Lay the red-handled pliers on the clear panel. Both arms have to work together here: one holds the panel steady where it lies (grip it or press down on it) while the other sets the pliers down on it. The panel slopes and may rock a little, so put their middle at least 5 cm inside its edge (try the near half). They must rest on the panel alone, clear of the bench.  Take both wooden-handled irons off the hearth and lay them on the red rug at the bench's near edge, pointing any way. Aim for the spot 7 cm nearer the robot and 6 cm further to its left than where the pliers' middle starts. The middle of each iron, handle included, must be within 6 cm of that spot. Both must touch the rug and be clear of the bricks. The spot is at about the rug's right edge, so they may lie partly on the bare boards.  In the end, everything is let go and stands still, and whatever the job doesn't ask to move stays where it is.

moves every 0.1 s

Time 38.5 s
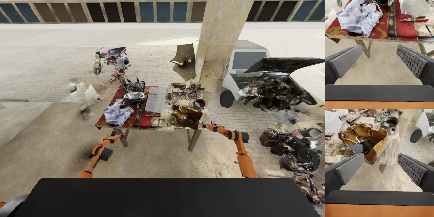C545 R600690393500567574600497503073e606648255 L403703378499568574600501500074e397650239 E500545

R497500496499498499500 L507499497499502500460 B500500501
R492501492498495498500 L513497496499505501460
R485501483495489495500 L530495490498510502460
R479502474492485493500 L544493484497515503460
R474503466490481492500 L555492480496518503475
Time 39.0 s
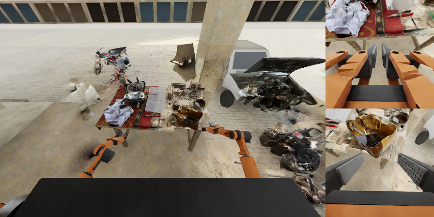C545 R593690384493574567597491521073e610647254 L419701372511571570598503482005e394650238 E500545

R470504462489478491500 L560492478496519504490
R470505460489477490500 L562493477496520504500
R470506460489476490500 L561494477496520503500
R470506461489477490500 L560495477495520503500
R470506461489477489500 L562496477495520504500
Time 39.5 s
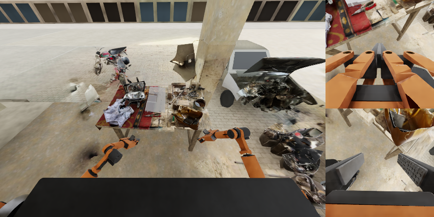C545 R577694361484589544576483563073e616645257 L452699358529578555585505447000e393649245 E500545

R470508461489476489500 L562497478496520504500
R470509461489477490500 L562499478496520503500
R470510462489477490500 L562501478496520503500
R469511462488476490500 L562502478496520504500
R470511462488477490500 L562503478495520504500
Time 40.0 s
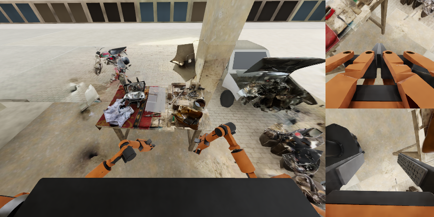C545 R563699340489598517538489592073e613644266 L485700345541585534559504419000e401648260 E500545

R470512462489477490500 L561503478495520503500
R473511467491479491500 L556503480496518503500
R476510472492482492500 L551504483497516503500
R484507481494488495500 L536502489498511502500
R489504489497493497500 L522501494499507501500
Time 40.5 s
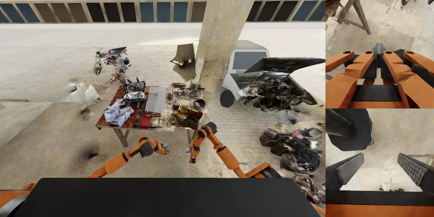C545 R551704325499600500507500600073e604643273 L511701335545588516534500406000e415644273 E500545

R494502496499497498500 L508501499500503500500e511499500
R498501499 Le506501496
L499501502
L499501502
L498500502
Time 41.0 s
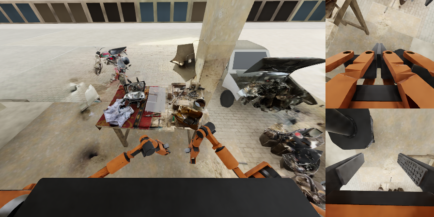C545 R551705325500600499506501600073e603643273 L512702334545588514532499405000e418644272 E500545

L499500502
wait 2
B505502501
B509503502
B514505502
B517507502
B519508503
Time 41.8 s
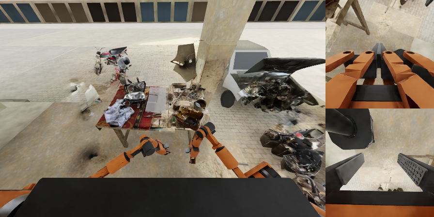C546 R548708323500600499506501600073e600646271 L510705332545588515532499405000e415647271 E500545

B519508503
B519508503
B519507502
B519507502
B519508503
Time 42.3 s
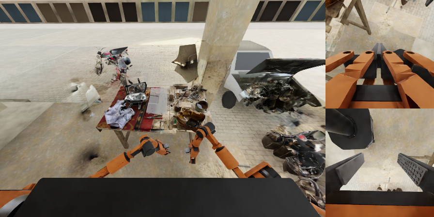C544 R546706324500600499505501600073e598644273 L507703333545588515533499406000e413645271 E500545

B519508503
B519508503
B519508503
B519508503
B519508502
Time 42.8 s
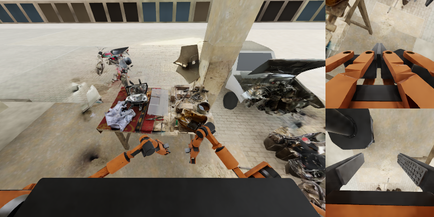C545 R548706324500600499505501600073e600645272 L510703333545588515533499406000e415646271 E500545

B519508502
B519508503
B519508503
B519507503
B519507503
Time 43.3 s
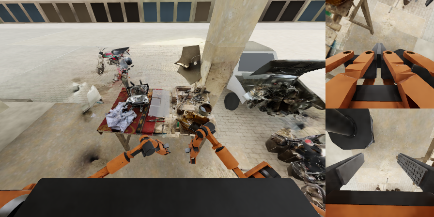C545 R550707325500600499505501600073e602646273 L511704334545588515533499405000e416647272 E500545

B519507502
B519508502
B519508503
B519508503
B519508503
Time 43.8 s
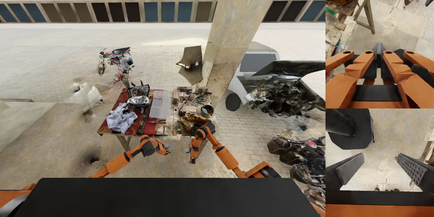C544 R548705326500600499505501600073e600643275 L509702335545588515533499406000e415644273 E500545

B519508503
B519508503
B519508502
B519508502
B519508502
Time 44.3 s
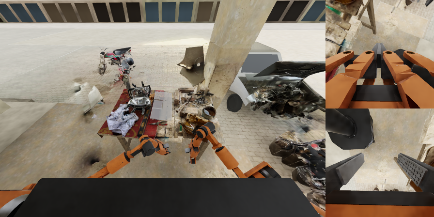C545 R551709323500600499504501600073e604647272 L512706332545588515533499406000e418648269 E500545

B519508503
B519507503
B519507503
B519507503
B519508503
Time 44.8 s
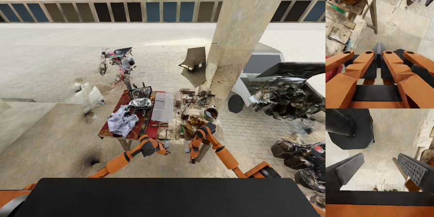C545 R553705325500600499506501600073e605643273 L515702335545588515532499405000e420644273 E500545

B519508502
B519508502
B519508503
B519508503
B519508503
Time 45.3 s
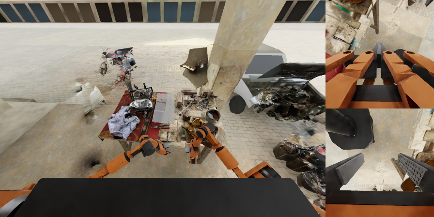C545 R551707324500600499504501600073e604645273 L513704333545588515533499406000e419646270 E500545

B519508503
B519508502
B519507502
B519507503
B519507503
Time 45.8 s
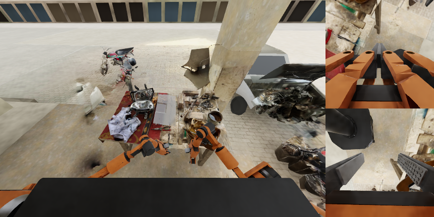C545 R551706322500600499505501600073e603644271 L512703331545588515533499405000e417645269 E500545

B519508503
B519508503
B519508502
B519508502
B519508503
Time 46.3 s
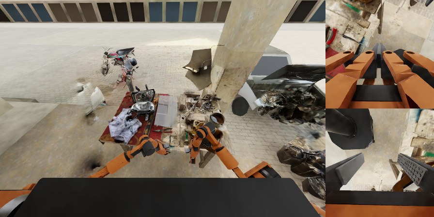C545 R550707327500600499505501600073e603645275 L512704336545588515533499406000e418646273 E500545

B519508503
B519508503
B519508502
B519507503
B519507503
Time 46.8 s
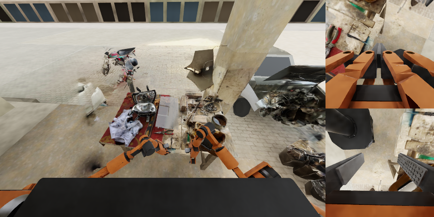C546 R552708320500600499505501600073e604647269 L513705329545588515533499406000e419648267 E500545

B519507503
B519508502
B519508502
B519508503
B519508503
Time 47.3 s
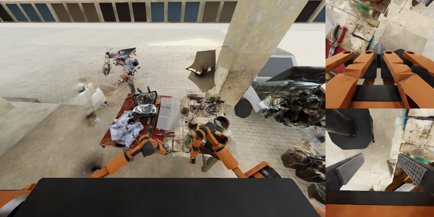C545 R547706320500600499506501600073e599645269 L509703330545588515532499405000e414646268 E500545

B519508503
B519508503
B519508503
B519507502
B519507502
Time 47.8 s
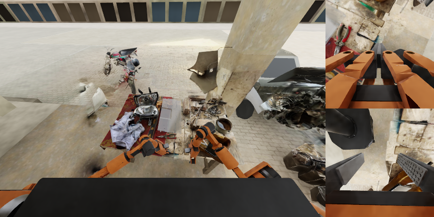C544 R549702325500600499504501600073e602640274 L511699334545588515534499406000e417641271 E500545

B519507503
B519508503
B519508503
B519508503
B519508502
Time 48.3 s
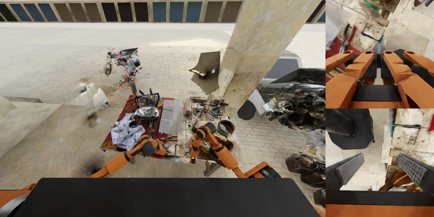C544 R549705327500600499505501600073e601644275 L511702336545588515533499406000e416645273 E500545

B519508502
B519508503
B520508503
B520507503
B520507503
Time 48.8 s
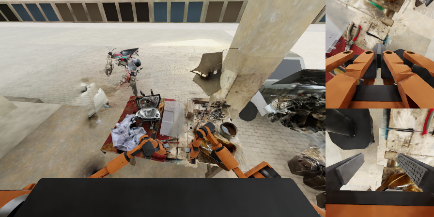C545 R549703325500600499506501600073e601641273 L510700334545588515532499405000e416643273 E500545

B519507503
B519508503
B519508502
B519508502
B519508503
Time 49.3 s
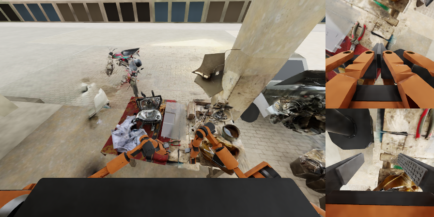C545 R546704326500600499506501600073e598642274 L508701335545588514532499405000e413643274 E500545

B519508503
B519508503
B519507502
B519507503
B519507503
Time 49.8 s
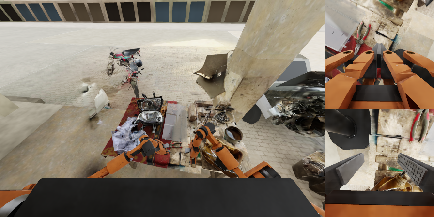C545 R552706324500600499506501600073e604644272 L513703333545588514532499405000e418645272 E500545

B519508503
B519508502
B519508502
B519508503
B519508503
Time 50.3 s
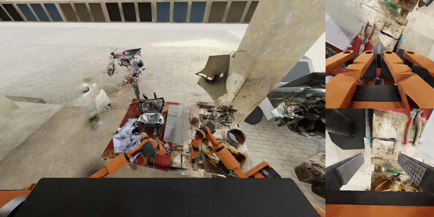C545 R550707324500600499506501600073e602645272 L512704333545588514532499405000e416647272 E500545

B519508503
B519508503
B519507503
B519507503
B519507502
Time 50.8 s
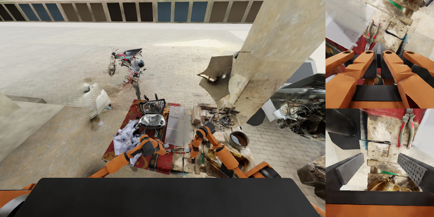C544 R549704326500600499506501600073e601643274 L511701335545588514532499405000e416644275 E500545

B519508502
B520508503
B520508503
B520508503
B519507503
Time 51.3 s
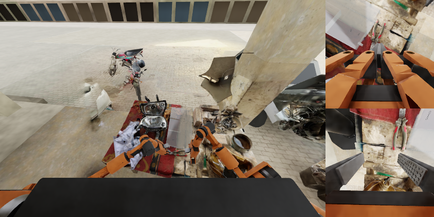C545 R549711324500600499505501600073e601650273 L511708333545588515533499405000e416651271 E500545

B519507502
B519507503
B519508503
B519508503
B519508503
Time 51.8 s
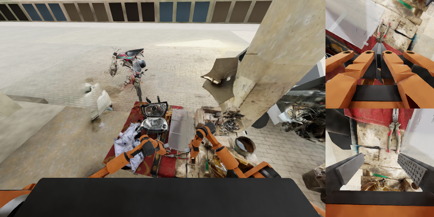C544 R552704326500600499505501600073e604643274 L513701335545588515532499405000e419644273 E500545

B519508502
B519508502
B519508503
B519507503
B519507503
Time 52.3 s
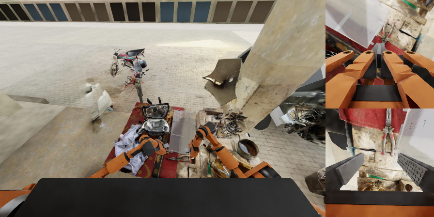C545 R550705324500600499505501600073e602644272 L512702333545588515533499405000e417645271 E500545

B519507503
B519508502
B515506502
B510504501
B506503501
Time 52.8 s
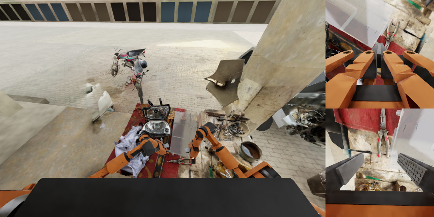C545 R554708321500600499505501600073e607647269 L516705330545588515533499405000e421648268 E500545

hold
hold
hold
hold
R500505500500500500460 L500502505
R500511499500500500460 L500503510
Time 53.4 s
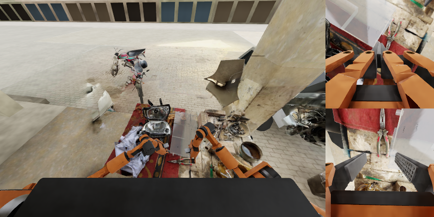C545 R555709321500600499505501600054e607647269 L515706331544588515533500406000e422647269 E500545

R501524498500500500467 L501507522
R502535497500500500487 L502510531
R502540496 L503509536
R502540496 L503509536
R502528497 L502506526
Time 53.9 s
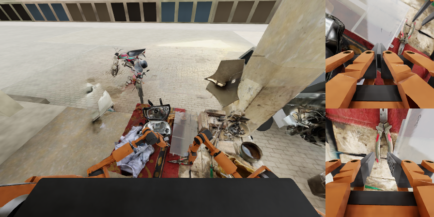C545 R555726320500600499505501600029e607649264 L516711347544589515533500405000e425642279 E500545

R501517498 L502503516e501489518
R500508499 L501502507e498493512
R500502499 L500500503
hold
hold
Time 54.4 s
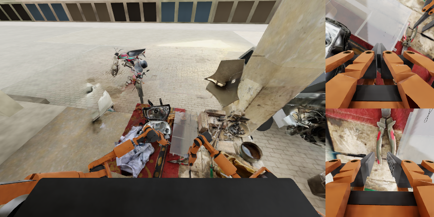C545 R555730319500600499505501600029e607649263 L518711350545588515532500405000e425640283 E500545

hold
R500504499
R500507498
R500508498
R501508498500499501500
R501505499
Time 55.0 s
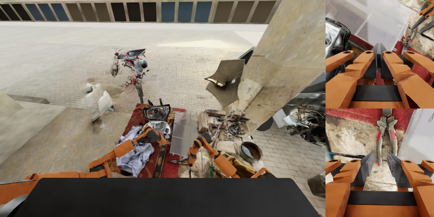C545 R555732319500600500504500600029e607650262 L518711350545588515532500405000e425640283 E500545

hold
hold
hold
R501504499500501500500
R502508497500502499500
R501510497
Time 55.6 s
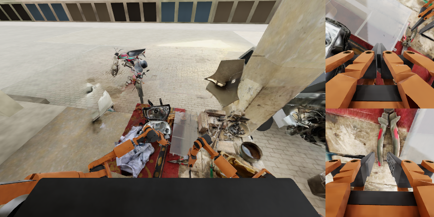C545 R556735318500600500505500600029e607650261 L518711350545588515532500405000e425640283 E500545

R500510499
R500510500
R500509500
R500505500500500500476
R500502500500500500476
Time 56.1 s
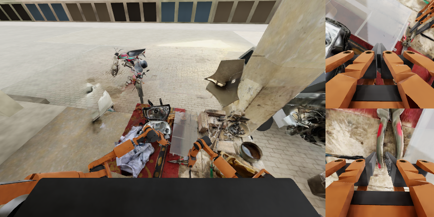C545 R557738318500600500506500600019e607650260 L518711350545588515532500405000e425640283 E500545

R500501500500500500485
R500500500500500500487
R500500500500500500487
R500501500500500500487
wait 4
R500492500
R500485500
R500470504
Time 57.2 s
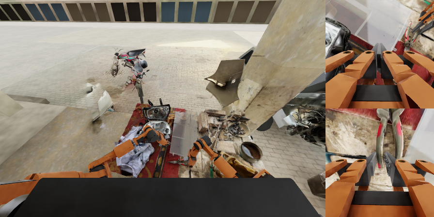C545 R556735317501600499505501600018e607650260 L518711350545588515532500405000e425639283 E500545

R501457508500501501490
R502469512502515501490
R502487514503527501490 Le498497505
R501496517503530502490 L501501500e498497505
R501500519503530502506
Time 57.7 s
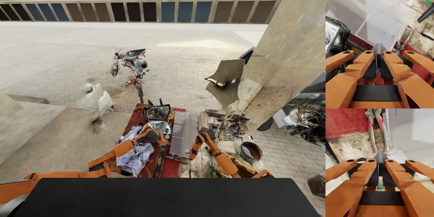C545 R557724325499600504542497590000e605650261 L518711350545588515533500405000e425639284 E500545

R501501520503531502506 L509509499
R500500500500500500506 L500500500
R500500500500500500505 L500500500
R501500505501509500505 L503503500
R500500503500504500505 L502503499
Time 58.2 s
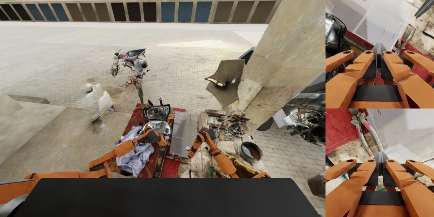C545 R558724328499600505559496581000e602650261 L518714350544589515533499406000e425639283 E500545

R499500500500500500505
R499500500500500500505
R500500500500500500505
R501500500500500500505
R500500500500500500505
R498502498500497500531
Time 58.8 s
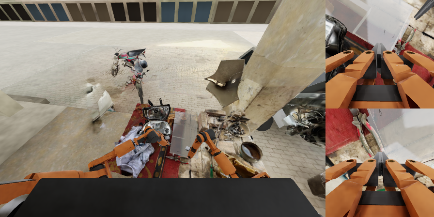C545 R558724328499600505558496581004e602650261 L518713350544588515533499406000e425639284 E500545

R496504497499494500531
R490507493498487500522
R485510489497481499500
R484512488497480499500
R484512488497480499500
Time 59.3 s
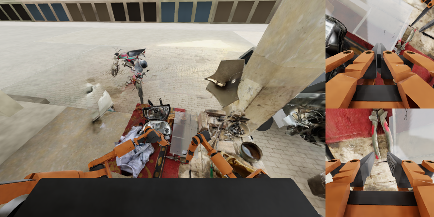C545 R552729323500600500532500595029e601650262 L518713350544588515533499406000e425639284 E500545

R488508491498486499500
R492505495499491500500
R497503498500496500500
hold
hold
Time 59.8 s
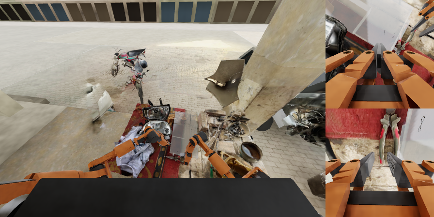C545 R549731321500600499521501598029e599649263 L518713350544588515533499406000e425639284 E500545

hold
R499504503
R499508505
R499505503
hold
hold
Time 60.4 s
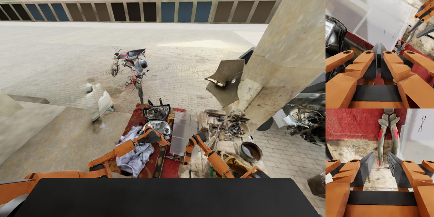C545 R548733322500600499521501598029e598649264 L518713350544588515533499406000e425639284 E500545

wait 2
R500504501500500499500
R501508501
R500510500
R500510500
R500510500
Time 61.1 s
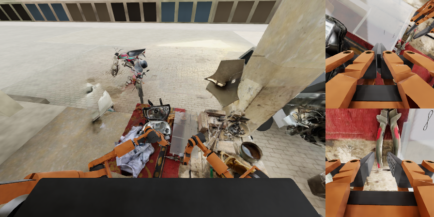C545 R548737323500600499522501598029e598649264 L518713350544588515533499406000e425639284 E500545

R500509500
R500505500500500500475
R500502499500500500475
R500500500500500500484
R500500500500500500487
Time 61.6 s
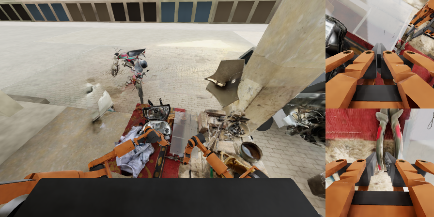C545 R549738323500600499521501598019e597649264 L518713350544588515533499406000e425639284 E500545

R500500500500500500487
R500501500500500500487
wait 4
R499500495
R499499490
R497498485
R497498482
R498493485
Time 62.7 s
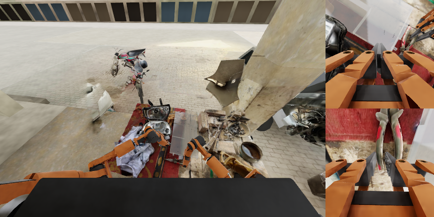C545 R546737317500600500520500598019e598651260 L518713350544588515533499406000e425639284 E500545

R499487490
R499487494
R499488496
R499493498
hold
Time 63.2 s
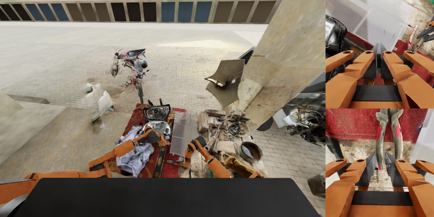C545 R546733313500600499520501598019e599651258 L518713350544588515533499406000e425639284 E500545

hold
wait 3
R505494500
R510488501
R516482508500506500490
R519478514501512500490
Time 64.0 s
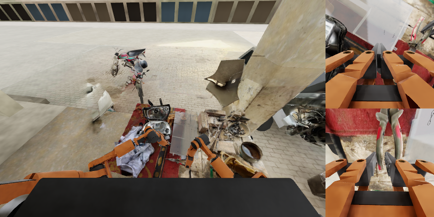C545 R551727315501600499526501596019e601651258 L518713350544588515533499406000e425639284 E500545

R514486520503522501490
R508496523503530501490
R505500526503531501490 L501502500
R503500527504531502490 L503504500
R504500527504531502490 L515514500
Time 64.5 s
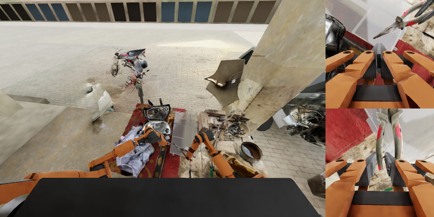C545 R556725328500600505573496568019e597650259 L519715350544588515533499406000e427639284 E500545

R504500527504531502490 L526523499
R504500527504532502490 L527524499
R504500527503531501490 L523523499
R503500527503530501490 L513520500
R503499527504530502490 L505517500
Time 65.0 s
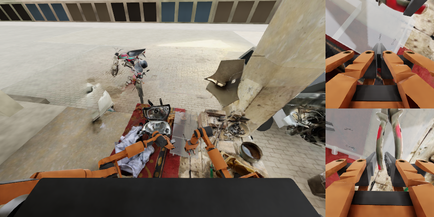C545 R559725342503599511599495514019e589649263 L530727349544588515533499406000e438635285 E500545

R502501520503524501490 L501517500
R501502513502517501490 L501518500
R500506508501509501490 L500514499e502496505
R501510505 L498510497e498499503
R501512502 L498505497
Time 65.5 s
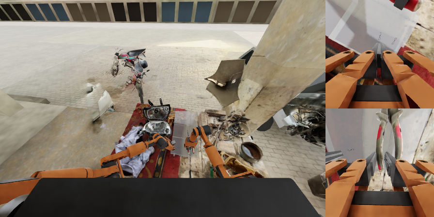C545 R559728347505599512600496492019e585647265 L532732350546587516533500405000e440634286 E500545

R500513501 L499502499
R500512500 L499502499
R500511500 L498502499
R499506500 L498502499
R500502500 L499502499
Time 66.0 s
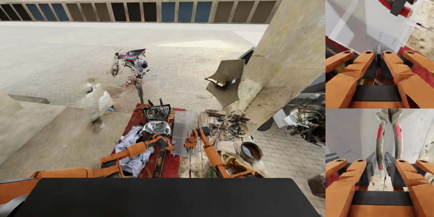C545 R559732348504599513600497491019e585647266 L531732350546587516533500405000e440634286 E500545

L499502499
L498502499
L498502499
L499502499
L499502499
L498502499
L498502499
L499502499
L499502499
L498502499
L498502499
L498502499
L498502499
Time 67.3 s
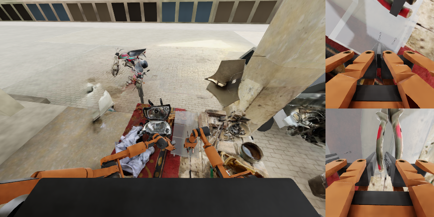C545 R559732348505599513600497491019e585647266 L532732350546587516532500405000e440634286 E500545

L498502499
R500500500500500500514 L498502499
R499500500500500500514 L498502499
R499499500500500500512 L498502499
L498502499
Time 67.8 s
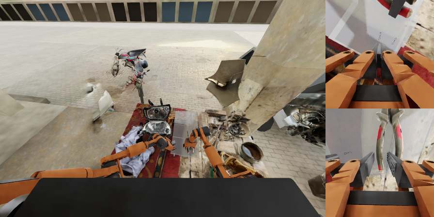C545 R559732349504599513600497491030e585647266 L532732350546587516532500405000e440634286 E500545

R500497499 L498502499
R500494499 L498502499
R499487498 L498500499
R499482497 L498498499
R506476498500503500510 L496485498
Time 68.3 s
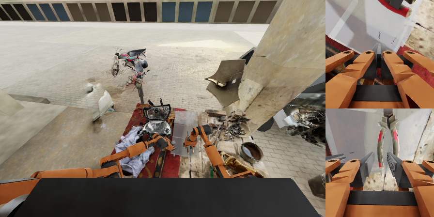C545 R559725348504599514600497491031e585647266 L531731349546588515533499406000e438635285 E500545

R512472499499505500510 L495471498
R523475502498510501507 L475468494500500501540
R533480505498514502500 L454471489500500501540
R538482507497515502500 L439480485500500501540
R538483506497515502500 L437482484500500500540
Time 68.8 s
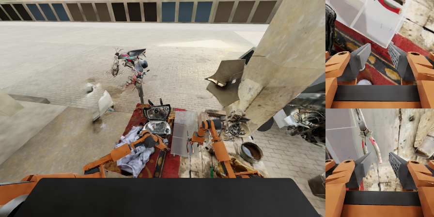C545 R573714349504600508596498471039e589646269 L511716344545588516533500405046e416642280 E500545

R538485507498515502500 L435485484500500501532e448514473
R540488506498514502500 L435484484500500501522e451510472
R541492506497515502500 L436484483499499500508
R541494506497516502500 L435484484
R538497505497515502500 L436484484
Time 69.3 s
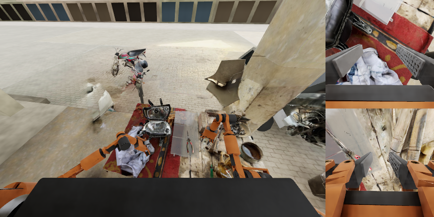C545 R594709353502600503584500446039e598643275 L478706336545588516533500406072e388644268 E500545

R536500505497513502500 L436484484
R529501504498510501500 L441486485
R523501503499508501500 L447487486
R515501502499506501500 L463491490
R509501501499504500500 L477495494
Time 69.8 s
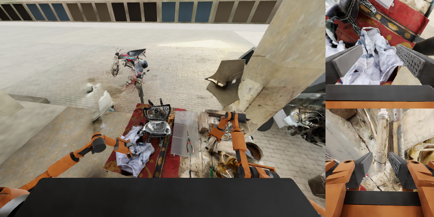C545 R606709354500600499575499433039e603641279 L452700330544589515533500406072e366638260 E500545

R504501500 L490498497
L497500499
hold
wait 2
R503504502
R506508505500500501500
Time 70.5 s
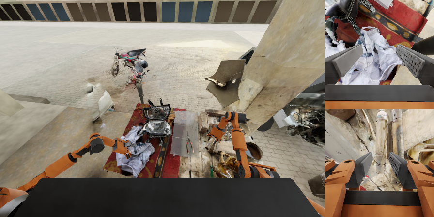C545 R607711354500600499574499432039e604640279 L451699329544588515533500406072e364637259 E500545

R506511505
R506513504500501501500
R503515502
R501516501
R500514500
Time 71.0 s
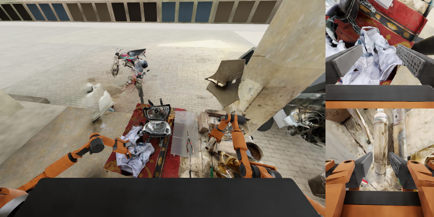C545 R610717356499600499573500431039e605640280 L451699329544588515533500406072e364637259 E500545

R500512500
R500506500500500500477
R500502500500500500477
R500501500500500500484
R500500500500500500486
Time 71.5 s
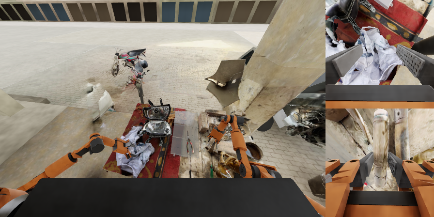C545 R610720356499600499573500431031e605640280 L451699329544588515533500406072e364637259 E500545

R500500500500500500486
R500500500500500500486
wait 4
R499493499
R498486498
R494470496
R491457493
R472464485501504500490
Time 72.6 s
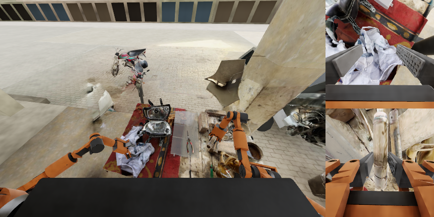C545 R607706354499600500571500430031e603641278 L451699329544588515533500406072e364637259 E500545

R454476477501508499490
R443489473500509500490
R441498472500510500490
R440500472500509500490
R439500472500509500490
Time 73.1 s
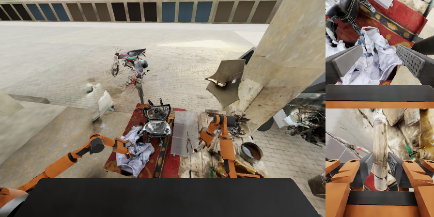C545 R578702339500600500558500418030e584645268 L451699329544588515533500406072e364637259 E500545

R439501472500510500490
R439501471500510500490
R440503471500510500490
R440505471500510500490e472499476
R440508472500510499490e478499478
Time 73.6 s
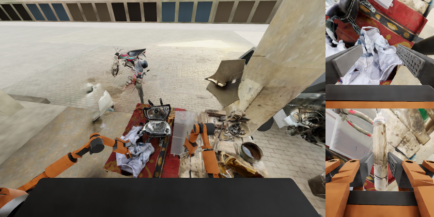C545 R547704324501600499539499408030e565645255 L451699329544588515533500406072e364637259 E500545

R442511472500509499490
R442515472501509500490
R442517472501509500490e480496481
R443520472500509500490e485496487
R446523472500509500490
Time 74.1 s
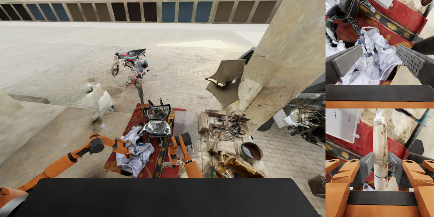C545 R517713310502600499521499402030e554643245 L451699329544588515533500406072e364637259 E500545

R447526475500509500490
R448529475500510500490e496498509
R468537485500505499490e506502514
R488545495
R497536499
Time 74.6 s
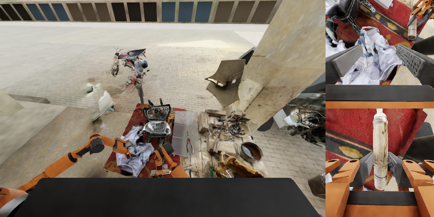C545 R499731301503600499511499401030e551641247 L451699329544588515533500406072e364637259 E500545

R499523500
R500515500e509504510
R500512500e511504511
R501507501
hold
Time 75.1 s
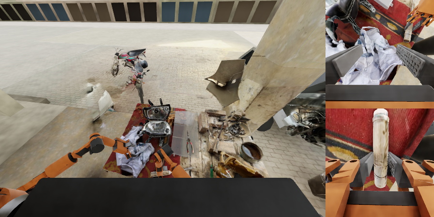C545 R499738301503600499511499401030e553642251 L451699329544588515533500406072e364637259 E500545

hold
hold
R500500500500500500515
R500499500500500500515
R500499500500500500513
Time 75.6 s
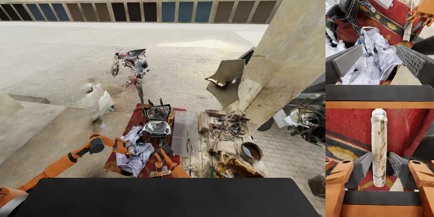C545 R499738301503600499511499401042e553642251 L451699329544588515533500406072e364637259 E500545

Re507503506
R500492500e509504507
R501484502
R505468502
R509455504500499501500
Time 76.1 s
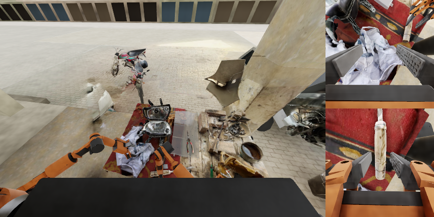C545 R500727302503600500511500401043e558643253 L451699329544588515533500406072e364637259 E500545

R530464513500494501500
R551478522500489500500e545513520
R561485527500488499500e553512525
R560486528500488500500
R560488527500489500500
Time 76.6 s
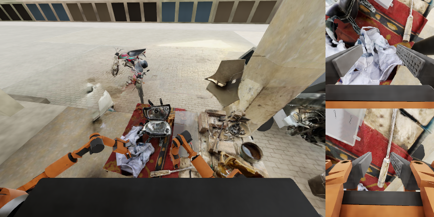C545 R526716315502600500531500405043e578648261 L451699329544588515533500406072e364637259 E500545

R561488527500489500500
R561487527499489500500
R560487527499488500500
R560488527500488500500
R561489527500489500500
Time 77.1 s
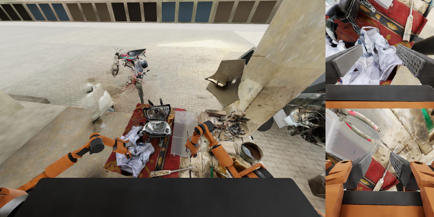C545 R558710330501600501552500414043e601646270 L451699329544588515533500406072e364637259 E500545

R561492527499489500500
R561494527499489500500e537490511
R561496527500489500500e535489509
R560498527500489501500
R560500527499488501500
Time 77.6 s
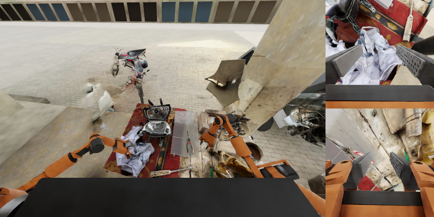C545 R590708344500600500570500428043e621640276 L451699329544588515533500406072e364637259 E500545

R561501528499488500500
R560503528500489500500
R560505528500489500500
R555505525500490500500
R550504523500492500500
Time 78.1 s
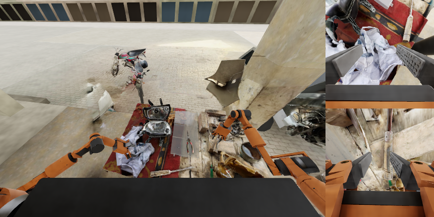C545 R620710359500600500584500445043e634631283 L451700329544588515533500406072e364637259 E500545

R534502516499495501500
R521501509499497501500
R508500504
hold
hold
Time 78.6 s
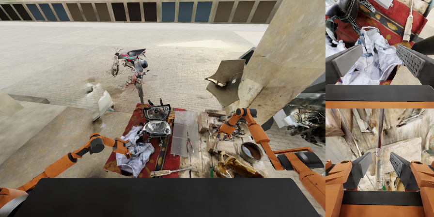C545 R629711363499600500586500449043e636627286 L451700329544588515533500406072e364637259 E500545

hold
hold
hold
hold
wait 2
R499506500
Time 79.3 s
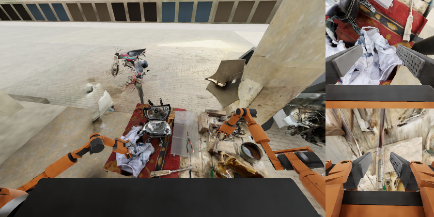C545 R629711363499600499586500449043e636627287 L451700329544588515533500406072e364637259 E500545

R499511500500501499500
R499517501
R499522501
R500520500
R499515500
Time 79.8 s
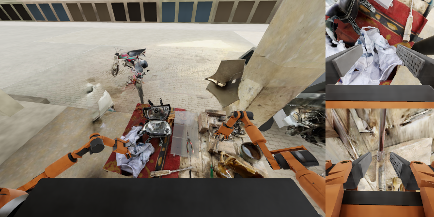C545 R629718364500600500585500448043e634628287 L451700329544588515533500406072e364637259 E500545

R499507500500500500464
R500502500500500500464
R500500500500500500474
R500500501500500500484
R500500501500500500484
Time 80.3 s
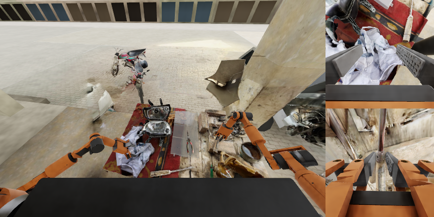C545 R629720364500600500585500448023e633628287 L451700329544588515533500406072e364637259 E500545

R500500500500500500484
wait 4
R499493499
R499486498
R494469495
R491454492
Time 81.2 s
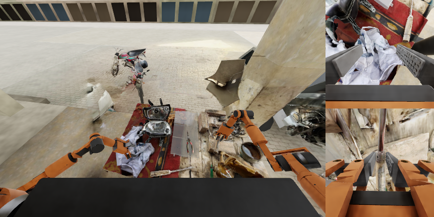C545 R626712361500600499586499449023e634629285 L451700329544588515533500406072e364637259 E500545

R470464485500506500490
R451478479500512500490
R439490477501511500490
R438498476500512500490
R437501476500512500490
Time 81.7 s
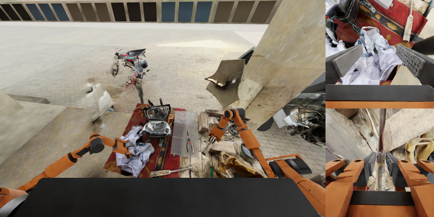C545 R600703350501600499572499431023e626636281 L451700329544588515533500406072e364637259 E500545

R436500477500512500490
R435500477500512500490e454518491
R436501477500512499490e451516490
R435503476500513500490
R436505475500513500490
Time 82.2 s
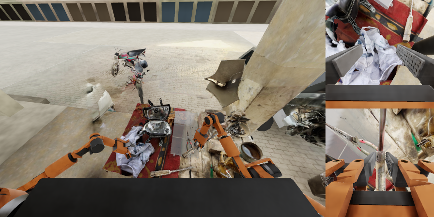C545 R567704338501600499552499415023e604643276 L451700329544588515533500406072e364637259 E500545

R436508476500512500490
R436510476500512500490
R437513475500512500490
R438516476501512500490
R438519476501512500490
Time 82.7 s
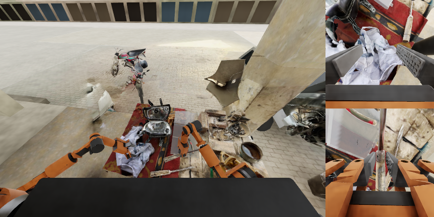C545 R535711326502600500530499404023e580645268 L451700329544588515533500406072e364637259 E500545

R439521476500512500490
R441525477500513500490
R443527477500513500490
R462537484500507500490
R479546492
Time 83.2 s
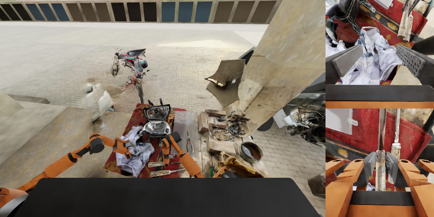C545 R509727316502600500511499401023e562643262 L451700329544588515533500406072e364637259 E500545

R493537497
R498524499
R499516500e504500508
R500512500e505500508
R501506502
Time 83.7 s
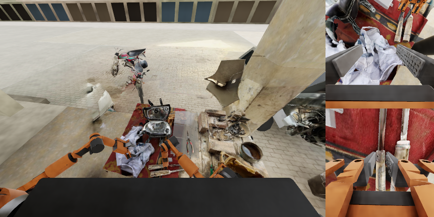C545 R508737315503600499510499401023e561642263 L451700329544588515533500406072e364637259 E500545

R500502500
hold
hold
R500500501500500500515
R500500501500500500515
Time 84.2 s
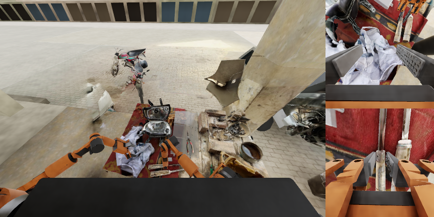C545 R508737316502600500510499401028e562642264 L451700329544588515533500406072e364637259 E500545

R499500501500500500514
R500499500
R500491500
R500483500e509502505
R507465497501498499536e516506503
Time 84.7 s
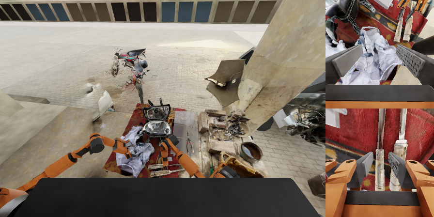C545 R508732315503600500511499401041e564643264 L451700329544588515533500406072e364637259 E500545

R515451495501495499536
R536459485502485496526
R555471477503475492507
R565478473504473490500
R564478474505474491500
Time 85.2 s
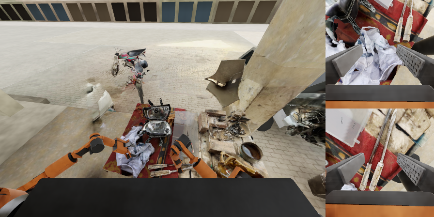C545 R531712307512599509546503411071e583649260 L451700329544588515533500406072e364637259 E500545

R560480476504475492500
R556481478503477492500
R540487484502485494500e534503489
R525493490502491496500e520502490
R511497496501496499500
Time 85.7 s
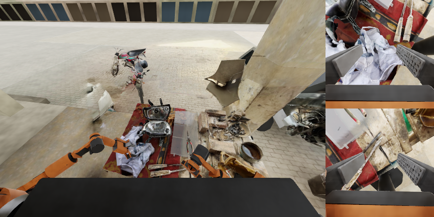C545 R552705298517597518571501430071e603652255 L451700329544588515533500406072e364637259 E500545

R503499499
hold
hold
hold
hold
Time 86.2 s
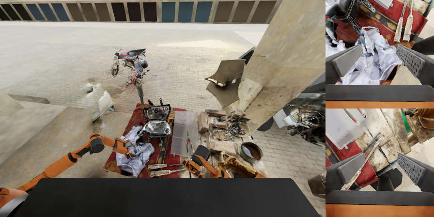C545 R553705298517597519572500430071e604652255 L451700329544588515533500406072e364637259 E500545

hold
hold
hold
hold
hold
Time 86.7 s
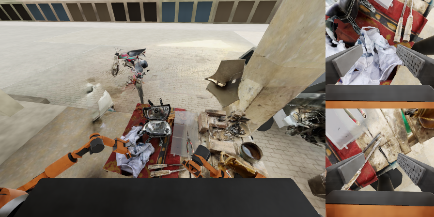C545 R553705298517597519572501430071e604652255 L451700329544588515533500406072e364637259 E500545

hold
hold
hold
hold
hold
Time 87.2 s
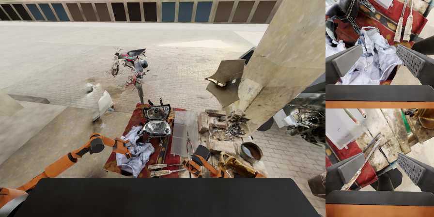C545 R553705298517597519572501430071e604652255 L451700329544588515533500406072e364637259 E500545

done
